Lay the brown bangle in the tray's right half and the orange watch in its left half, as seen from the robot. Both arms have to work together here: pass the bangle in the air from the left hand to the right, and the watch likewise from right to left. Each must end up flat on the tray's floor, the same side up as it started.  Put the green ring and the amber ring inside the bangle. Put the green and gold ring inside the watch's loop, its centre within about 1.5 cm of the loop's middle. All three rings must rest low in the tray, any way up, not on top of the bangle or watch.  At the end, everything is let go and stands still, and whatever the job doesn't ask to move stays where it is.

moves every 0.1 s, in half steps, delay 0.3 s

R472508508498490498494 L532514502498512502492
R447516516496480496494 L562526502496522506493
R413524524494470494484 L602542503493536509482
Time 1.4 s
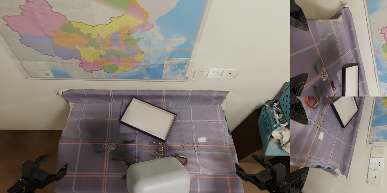C560 R619761319471557577593498537092e584744210 L400765322535559573591499458093e429744211

R396530527493464492487e545474489 L625550504493542509485e460464473
R386532530493460492481e560472496 L635554503493546509478e445460482
R383536526489458493486 L632558495489546511484
R384534530491458493481 L634554499491546511478
R384532532491460493486 L638552501491548509484
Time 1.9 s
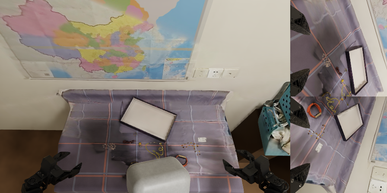C560 R602766325459562567583496555077e590742210 L420773324547564561577503437074e425740209

R384532532491460493480 L636552501491548509478
R380532532493458492486 L633550503493546509485
R384534532493458492480 L630550501493546509479
R386534530491458493486 L628550501493546509485
R392530531491460493481 L617550504495538508484
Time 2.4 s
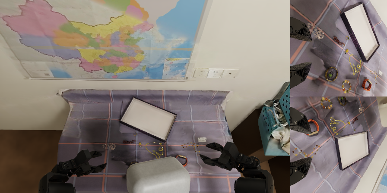C560 R574774332444570544559496581052e605740222 L452787324559573534547503412045e412738218

R394528531493462492487 L607550507494530506490
R421520523496472494488 L575536505496516502494
R447514516498480496493 L544524505498506500500
R479506509500490496500 L516512503
R492502503 L506504502
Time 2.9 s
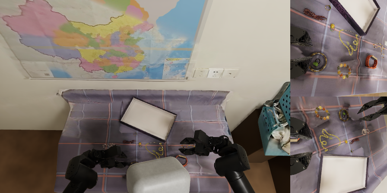C560 R547782339437575519529500596027e614741247 L480799325561578511518500402022e406744240

hold
hold
hold
hold
L508514501
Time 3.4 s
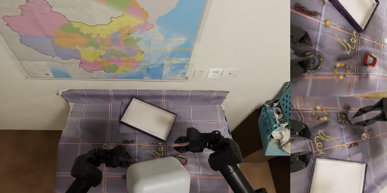C560 R542784341437577515522500597022e613741255 L484801326561578509516499401021e408746244

L516526503
L524540500
L526546502
L518544499
L508536497
L502522500
L500512498
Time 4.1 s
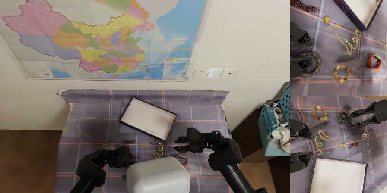C560 R542784341437577515522500597022e613741255 L488809326561579510516500401021e411748244

L502504500500500500479
L500502500500500500479
L500502498500500500486
L500502498500500500495
L500502498500500500495
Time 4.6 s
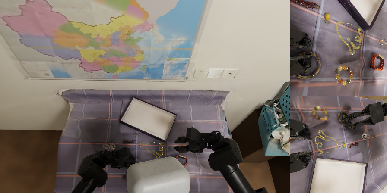C560 R542784341437577515522500597022e613741255 L489813327561578510516500401010e412749244

L498502496500500500495
L498502496
L498502496
hold
hold
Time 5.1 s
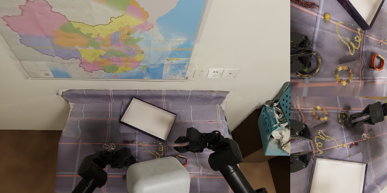C560 R542784341437577515522500597022e613741255 L489813327561578510516500401005e412749245

hold
R486500501500496500500 L500484500
R470502502500494500500 L502466502
R452504503498490500500 L524446532502506500495
R438504504498486502500 L542438559502510500495
R432502507500484502500 L570440591504514500495
R430502507500484502500 L585450605504516500495
R432502505500484500500 L590452610504516498495
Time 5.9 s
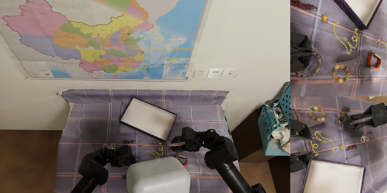C560 R534784341437577510516500599022e611742261 L492805330561579507513498401005e415750253

R436502504500484500500 L585454609504516498495
R452502503500488502500 L566464584502514500495
R468502502500492502500 L550472563502510500495
R486502501 L526486532
R492500501 L511490511
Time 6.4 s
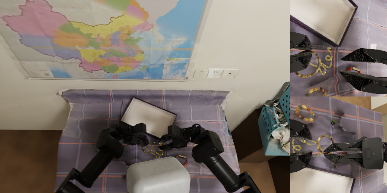C560 R520785342436577502503500600022e605744270 L510796353562579500501499400005e427751279

L504496502
L504496502
L504496502
L504494502
L504494502
L502496502
L502496502
L502496502
L502496502
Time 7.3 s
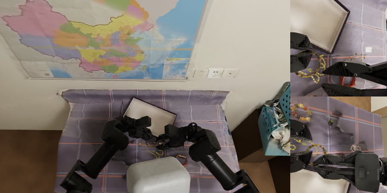C560 R518785342436576501501500600022e603745272 L513794357562579499499499400005e431749286

L502496502
L502496502
L502496502
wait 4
R488508501
R474518500
R462530499
R460536499
R474536498
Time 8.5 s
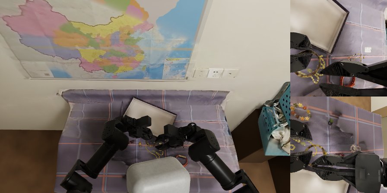C560 R516786342436576501501500600022e602745272 L513794357562579499499500400005e431749286

R488534499
R500526500
R500516498
R500506498500502500478
R500504498500502500478
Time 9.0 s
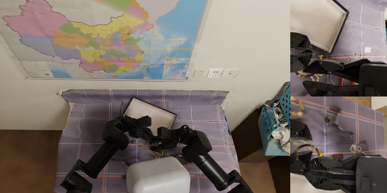C560 R510794343435576501501500600022e597748273 L513794357562579499499500400005e431749286

R500502498500500500485
R500500498500500500492
R500500498500500500492
R500500498500500500492
hold
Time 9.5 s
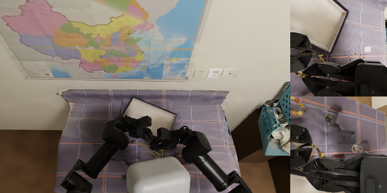C560 R510795343436577502502500600008e597748272 L514794357562579498498499400005e431749286

hold
L498500500500500500514
L498500500500500500513
L498500500500500500511
hold
L486482499
L474462498
R510504505500502500493 L443464490502496500511
R521508511500504500493 L420476479502494500511
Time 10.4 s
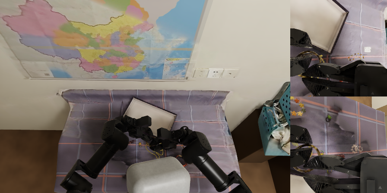C560 R510795342436576501502500600007e597748272 L513793357562579498498499400017e429749285

R529510546500518498493 L424506447498478502511
R529510576500530498493 L443524426498464502506
R521504597502538500493 L465534402496462502500
R519502601502540502493 L469536402496458502500
R517502603500540502493 L473534400496456500500
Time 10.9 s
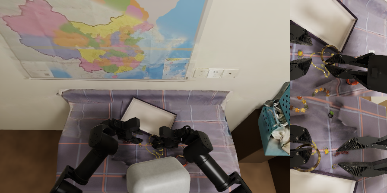C560 R514797347436577506510500600007e596748272 L498789352561579507510501401028e421749275

R519502605500540500493 L475536395496456500500
R513500581502530500493 L475536395496456500500
R508498558502522502493 L477536395494456500500
R506500528500512500494 L482528417494466500500
R503498512 L490518439496478498500
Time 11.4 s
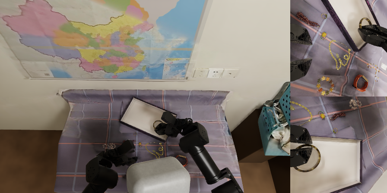C560 R519799373443577528544500590007e586750278 L488798328550581531551502414030e423753241

R500496506e509494507 L496508470498490498500
Re508494505 L499506484
R504500504
hold
hold
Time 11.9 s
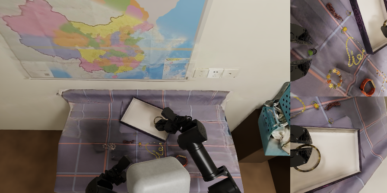C560 R519799376444577531549500587007e584750280 L485802316543582538566500425030e430749219

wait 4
R500516500 L506512506500496500500
R500532500 L513524513500492500500
R500550496 L517538515500490500500
R498556496 L521544517500492500500
R498548496 L513540507e510506505
R498538496 L506532504e494502506
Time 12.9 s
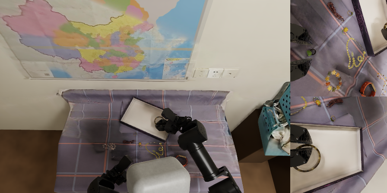C560 R520803377444577532549499587007e584750280 L486805318542582539569500427030e432749219

R496522498e508496503 L496520504
R498514498e512494505 L496514502
R502506500500498500518 L496506502500498502469
R500502500500498500518 L498504500500498500469e485500509
R500502498500500500515 L500504498500500500478e483500509
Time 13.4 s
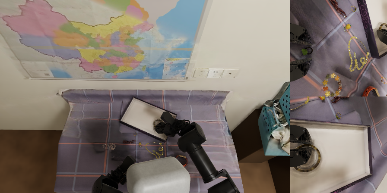C560 R519812377444577532549500587007e583751279 L489813319541582540570499429030e435750219

R500500498500500500506 L496504498498502502486
L498504498498500502486
L498504498500500502486
R500482498 L498488500
R500464498 L500470500
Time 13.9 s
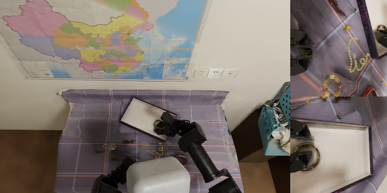C560 R519812377444577531548500588023e585750279 L489813320541581541571499429015e433751221

R509444489 L520450535500498500490
R523432480500496500500 L538442566
R551448448500490500500 L561442600
R571466421502486500500 L570452614504498498490
R590486402500486500500 L572462621
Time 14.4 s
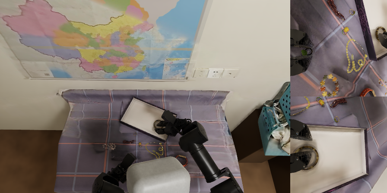C560 R521805374444577530548500588023e588749277 L490808322539583539572499431015e435753227

R587488400500486500500 L570466620504498500490
R591498400498486500500 L570480620502496502490
R589504398498486500500 L572492615
R593512400498486498500 L570498618500498500490
R589514400498486498500 L564500622502494500490
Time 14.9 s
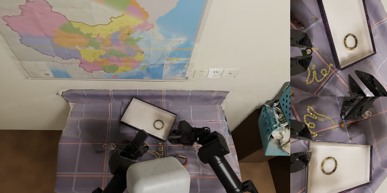C560 R539797354440576524536500593023e606745261 L506798349539582542574499432015e448759260

R571514423498490498500 L541496603502494502490
R550512444498494498500 L530494584e498460588
R524506472 L507492550
R511504489 L495498516
L494502504
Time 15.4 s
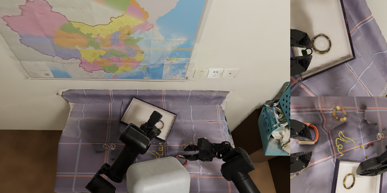C560 R558798333438576516525499597023e620734242 L522799373539582542575498434015e458753283

L496500502
L496500502
L496500502
L496500502
L496500502
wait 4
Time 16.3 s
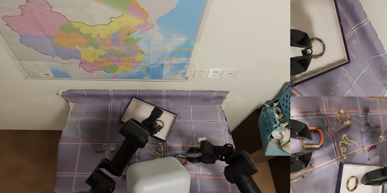C560 R560799331438577516524500597023e621733239 L523799377538582543575499434015e457750289

L509510509
L517522519
L524536522
L526542526
L517540517
L509534509
L504522500500500500508
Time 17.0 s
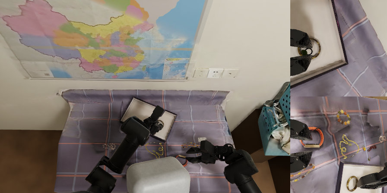C560 R560799331438577516524500597023e621733239 L527804382538582543576499435015e458748292

L502514498e483494511
L502508496e483494511
L492506503
L500502500500500502514
hold
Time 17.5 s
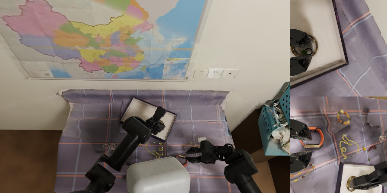C560 R560799331438577516524500597023e621733239 L528809383539581543576499435015e457747294

hold
L502502500500500500493
L502502500500500500490
L502500500500500500492
hold
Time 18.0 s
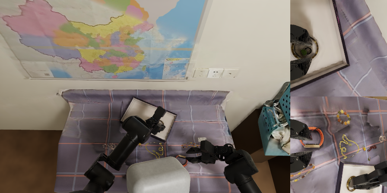C560 R560799331438577515524500597023e621733239 L528809383538582544576500435027e456746295

hold
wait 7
L498486498
L498470498
L487452485500490498504
L474444470502480498500e500522466
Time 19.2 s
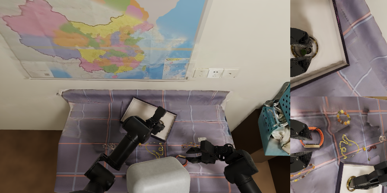C560 R560799331438577515524500597023e621733239 L528809383537582543576500435018e456747294

L453460433500462496506e497544422
L428478411500448498505
L415498395498442496506
L410504390498440496500e484546355
L412514390498442498505
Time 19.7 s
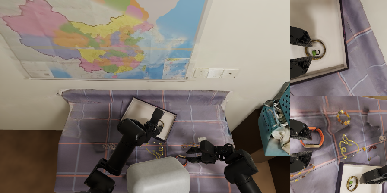C560 R560799331438577515524500597023e621733239 L521799375528582550587501450023e456751285

L421520393498446498500
L444516418498460498500
L462512438498472498500e471500434
L484504469500486498500e472500474
L495504486
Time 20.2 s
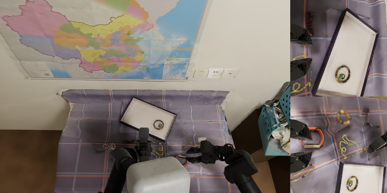C560 R560799331438577515524500597023e621733239 L500800351502581558600500497029e455759254

hold
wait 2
L499512508
L497528518
L494544524e462500533
L494550526e456500537
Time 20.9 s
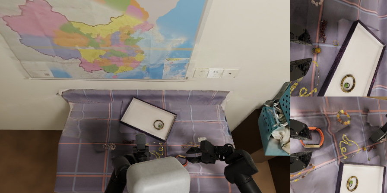C560 R560799331438577515524500597023e621733239 L496801346497582558600499506030e451759247

L493546517
L498536506
L500524500e473498516
L498514500e469496520
L496506502500502502470
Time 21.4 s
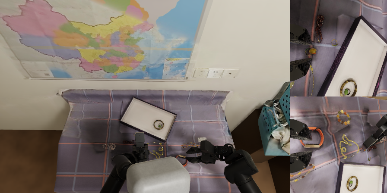C560 R560799331438577515524500597023e621733239 L495811351497582558600499506030e445759252

L500504500500502500470
L500504498500500500479
L500504498498500500486e491498509
L500504498498500500485e491498509
L498504500500502502486
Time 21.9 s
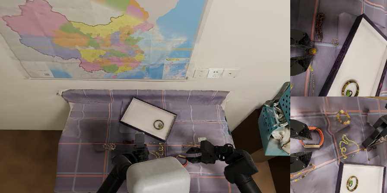C560 R560799331438577515524500597023e621733239 L495813351497582558600499506015e441759255

L500490498
L500474500
L517448521500512500490
L531434544502524498490
L551432577504538498490e493480611
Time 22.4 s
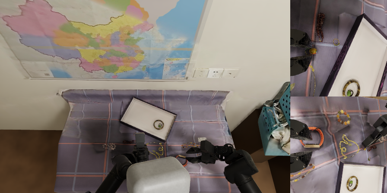C560 R560799331438577515524500597023e621733239 L496812350497582557600500505015e440758258

L562442594504550500490e491464641
L565464604504554502490
L565484600502554502490
L545498575502540504490
L526500554502526506490
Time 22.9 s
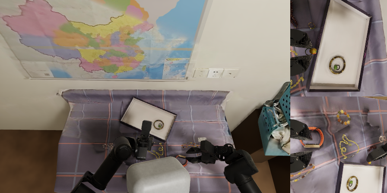C560 R560799331438577515524500597023e621733239 L511798366520582554595498468015e439753279

L514504523500512504490e493470541
L501500510e491484519
L496504500
L496504500
hold
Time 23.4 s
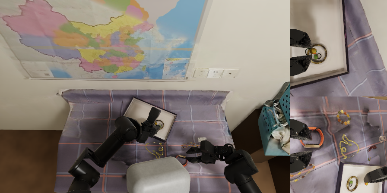C560 R560799331438577515524500597023e621733239 L518798377530582549586500449015e439743298

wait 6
R494516502500502500500 L507510510
R488530503500504500500 L511522519
R482542503 L518534525
R478546505500504502500 L520540527
R482542505 L513536517
R484534503 L507528508
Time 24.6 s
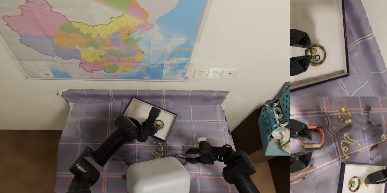C560 R559804331438577516526500597023e619734239 L520802381529582550586500449015e440742299

R490520505 L504518502500502500508e497492508
R492512503 L504510500e493490511
R494504502502500500477 L498504502500500500514
R496502502500500500477
R496500502500500500484
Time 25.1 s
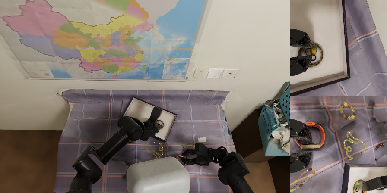C560 R556811331438577517527500596023e616737240 L522808383530582549586499449015e442741301

R496500500500500500492 L500500500500500500496
R496500500500500500492 L500500500500500500494
R496500500500500500492 L500500500500500500495
hold
hold
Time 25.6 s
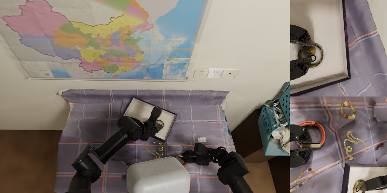C560 R556812332438577517527500596009e616738241 L522809383530582549586499449025e441740302

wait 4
R498490500 L500482500
R500480500 L500466500
R496460504 L498442494502510498500
R496446506 L491432485502520498500
R469448522502494500492 L476438468504538498500
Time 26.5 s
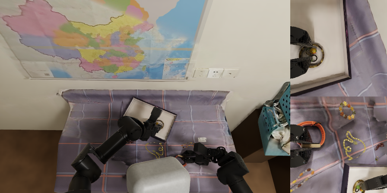C560 R555811332438577517527500596009e616738241 L521808383529582549586500449022e440740302

R448460536502490500492 L467448450504554496500
R427470547502488500492 L452462441506562498500
R417474550502488502492 L452466439506562498500
R413478552502488502492 L454466435504562500500
R417482552502488500492 L453466433504564500500
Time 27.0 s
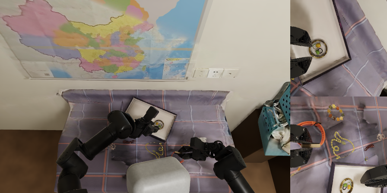C560 R548801336438577514524501597009e615739247 L518794374547580537565497424022e425732304

R413480552502488500492 L455466433504564498500
R411480554502488500492e439520582 L451470431504564498500
R415480552502488500492 L465476432504552498500e458472477
R419480550502488500492 L476482437502540500500e472488478
R446486538502492500492 L500490446500522498500
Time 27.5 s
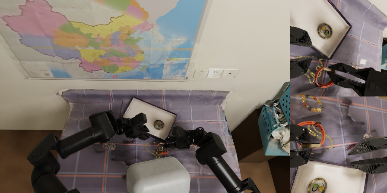C560 R524797349436577508512500599009e604745268 L507784355564577503507499400022e403715303

R468492524 L508496467500508500500
R491500511 L509502477
R498498504 L503500490
R504500504 L504500496
R504500504 L502500496
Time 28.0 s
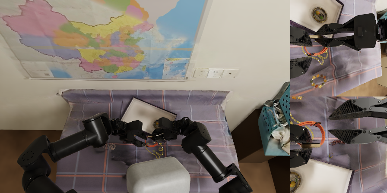C560 R512794356436576505507500600009e594746280 L504781345564577493489500401022e398712299

R504500504 L502500496
R504498504 L502500496
R504500502
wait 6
L510516499
L518530497
L524544494500502500500
L526550494
L522546495
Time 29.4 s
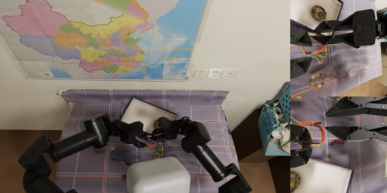C560 R512794356436577505507500600009e594746280 L506784344564577492489500401022e400714300

L520538495
L512524499
L508514499
L504506502500500500478
L502504500500500500478
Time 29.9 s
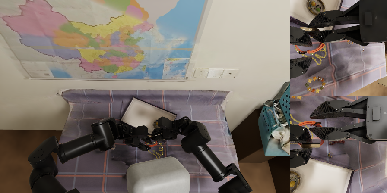C560 R512794356436577505507500600009e594746280 L511793343564577492488500401022e403718301

L500502500500500500485
L500502498500502500494
L500502498500502500494
L502502498500502500494
L500500496
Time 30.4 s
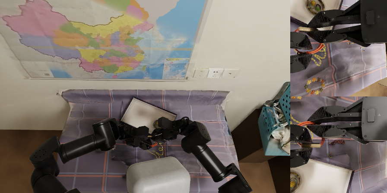C560 R512794356436577504507500600009e594746280 L512794344564577492488500401007e404719301

L500500496
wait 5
R500498502500498500514
R500498502500498500510
R500498502500500500508
hold
R512478499
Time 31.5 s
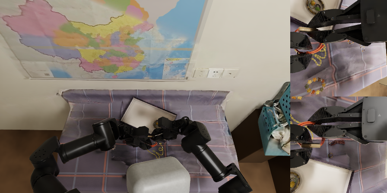C560 R512794356436577504506500600016e594746280 L511794343563577492487500401006e404719301

R526454498
R564436496 L494504506
R593434488500504500500 L489508509500498500495
R620454472500514500509 L476510536500492500495
R623472454500518502509 L470508558500488500495
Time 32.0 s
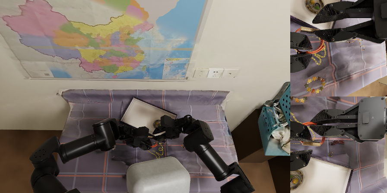C560 R516788356436577504506500600018e598744279 L512794343564577491487500401006e404719301

R626488441498522502517 L466504586500484500495
R626488439500524502513 L469500598502484500495
R630490437500526504518e533484367 L469496606502482500495
R634490437498526502512e515484367 L469496604502482500495e527512514
R603496449496522502512 L469496604502482500495e531514516
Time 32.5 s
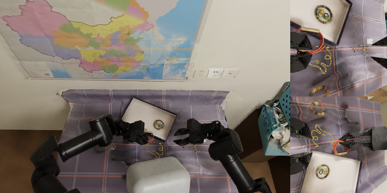C560 R545778347436576513519499598030e614739262 L506796353564576495494499400006e405719302

R570496463498516502507 L471498602502482500495
R531500478498506502500 L469500602502482500495
R509502489 L469496602502482500495
R498502496 L475496580502486500495
R498502496 L482496557502490500495
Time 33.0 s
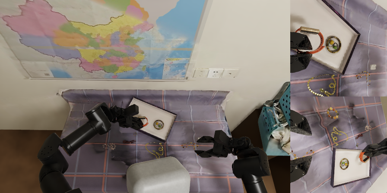C560 R570775337438575524536499593048e618736238 L499797377564576504508499400006e412720306

R498502496 L490496531
R498502496 L493496515
R498502496 L499494508
R498502496 L498496506
L496496506
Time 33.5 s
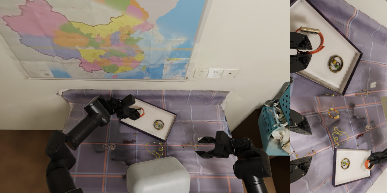C560 R570775336438575524536500593049e618736237 L495797390564576509516499401006e418720311

L496496506
L496496506
L496496506
L496496506
L498496506
L498498504
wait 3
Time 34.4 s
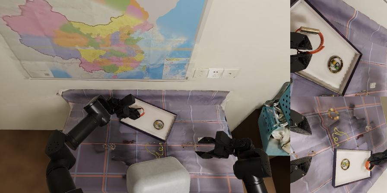C560 R570775336438574524536500593049e618736237 L495796391564576510516500401006e419720311

L498516502
L498532502
L500554498
L502564494
L499558492
L500546494
L500530496
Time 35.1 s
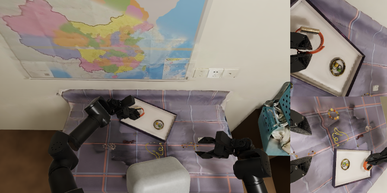C560 R570775336438574524536500593049e617736237 L495804392564576511516501401006e421722311

L500520496
L500512496498500502514
L500508496498500502512
L502504496498502500510
hold
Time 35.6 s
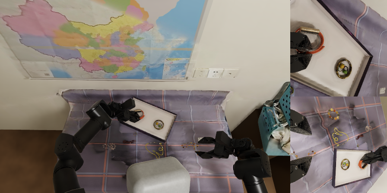C560 R570775336438574524536500593049e617736237 L495810392564576511516500401006e425725311

L500482498
L500462498
L499442490500490500500
L495436480500478502500
L491452451500458502506e426518439
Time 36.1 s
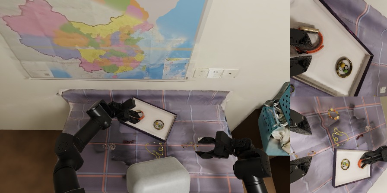C560 R570775336438574524536500593049e617736237 L495808391563577509516499401017e424725310

L487474429498440504506e438548418
L488494407494434502509
L488494413496434500506
L486506417496434500508
L489512421494434500505
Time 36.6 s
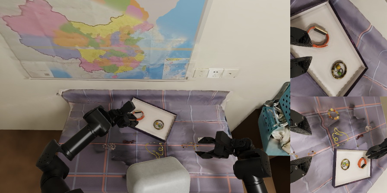C560 R570775336438574524536500593049e617736237 L490799381550580535557500418023e412731296

L494514434494446498505e578590405
L497510450496460496500e563560424
L498506474498480498500
L505504488
hold
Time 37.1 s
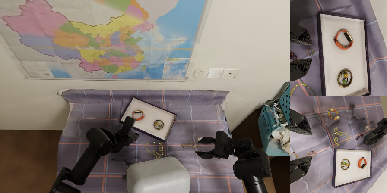C560 R570775336438574524536500593049e617736237 L486800366526582551588501453031e420749277

hold
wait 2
L502514506
L505528516
L507544520
L507550522
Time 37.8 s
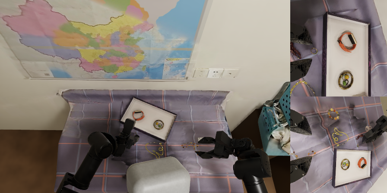C560 R570775336438574524536500593049e617736237 L486802364524582552591500458032e424752273

L505546512e491492513
L502538504
L500524500
L500516498
L500506500500500500468
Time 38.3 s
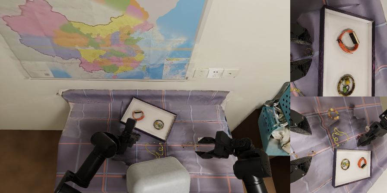C560 R570775336438574524536500593049e617736237 L488811369524582553591499459032e423751275

L500504500500500500468
L500504498500502500477
L500506498498502500484
L498506496498500502484
L498506496498500502484
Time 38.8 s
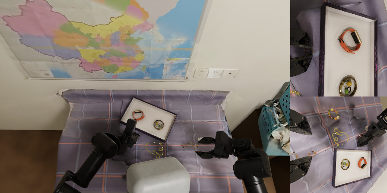C560 R570775336438574524536500593049e617736237 L488813369525581553591499458017e423750275

L498484494
L498464494
L501434516
L504418534500500500490
L508432588496498502490
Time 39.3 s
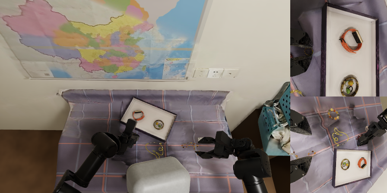C560 R570775336438574524536500593049e617736237 L487810368524583551591500458017e424749279

L514458625492498503490
L510480614492498503490e528434616
L509494582494500504490e512436587
L497506538494502504490
L497502514
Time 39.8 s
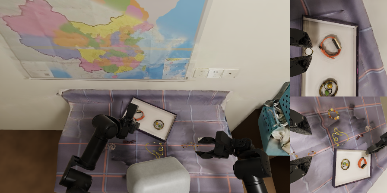C560 R570775336438574524536500593049e617736237 L490798387523585547591498459017e431744293

hold
hold
hold
hold
L505514516500494502490
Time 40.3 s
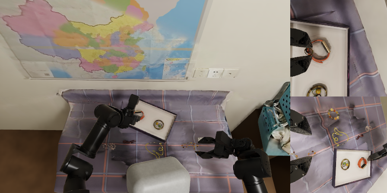C560 R570775336438574524536500593049e617736237 L490798392522587545591499458017e433737303

L512526531500490502490
L518538531500490500490
L516544527500492498490
L507536514500496500508e507492510
L502522502
L496508500500500502514
L498504500
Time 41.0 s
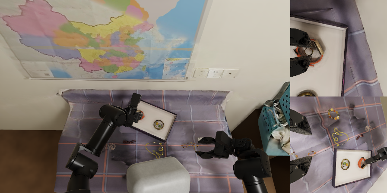C560 R570775336438574524536500593049e617736237 L493807398519586547594499465017e438737305

hold
L500500502500500500496
L500500500500500500494
L500500500500500500495
hold
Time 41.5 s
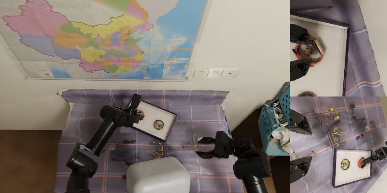C560 R570775336438574524536500593049e617736237 L492808398518587547594500465029e437736306

hold
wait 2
L502482500
L500466500
L489442493504502498500
L477430482506502498500
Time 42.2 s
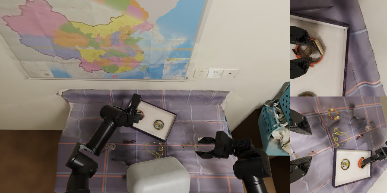C560 R570775336438574524536500593049e617736237 L492808398518587546594500465024e437736305

L443438454508506497507
L421450431508508495507e386508438
L400460420510508495511e364496421
L398460419510510497508
L402460412510510497511
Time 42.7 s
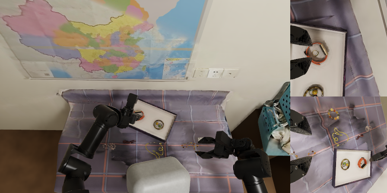C560 R570775336438574524536500593049e617736237 L486794391522585548592499461027e427737300

L402456416512510497508
L404460416510510497511
L404462420510508499507
L426472439506506502507
L447482451504506502500
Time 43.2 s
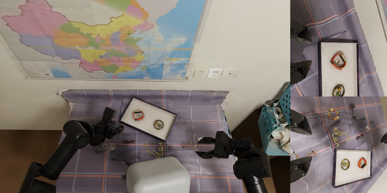C560 R570775336438574524536500593049e617736237 L463783370531579553588498453041e397730278

L474492476
L487500489
hold
hold
hold
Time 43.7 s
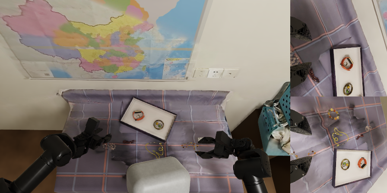C560 R570775336438574524536500593049e617736237 L450778359533576555586499449049e381713261

hold
hold
hold
hold
hold
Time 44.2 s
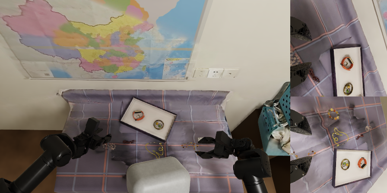C560 R570775336438574524536500593049e617736237 L450778359534576555586499449049e381713261

hold
hold
hold
hold
hold
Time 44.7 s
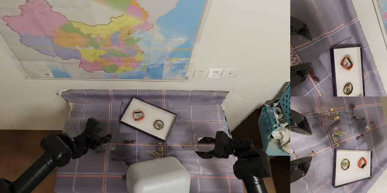C560 R570775336438574524536500593049e617736237 L450778359534576555586499449049e381713260

hold
hold
hold
hold
hold
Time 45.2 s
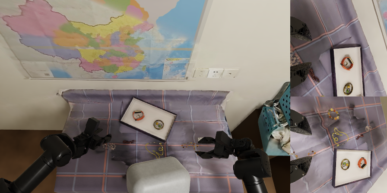C560 R570775336438574524536500593049e617736237 L450778359534576555586499449049e381713260

done
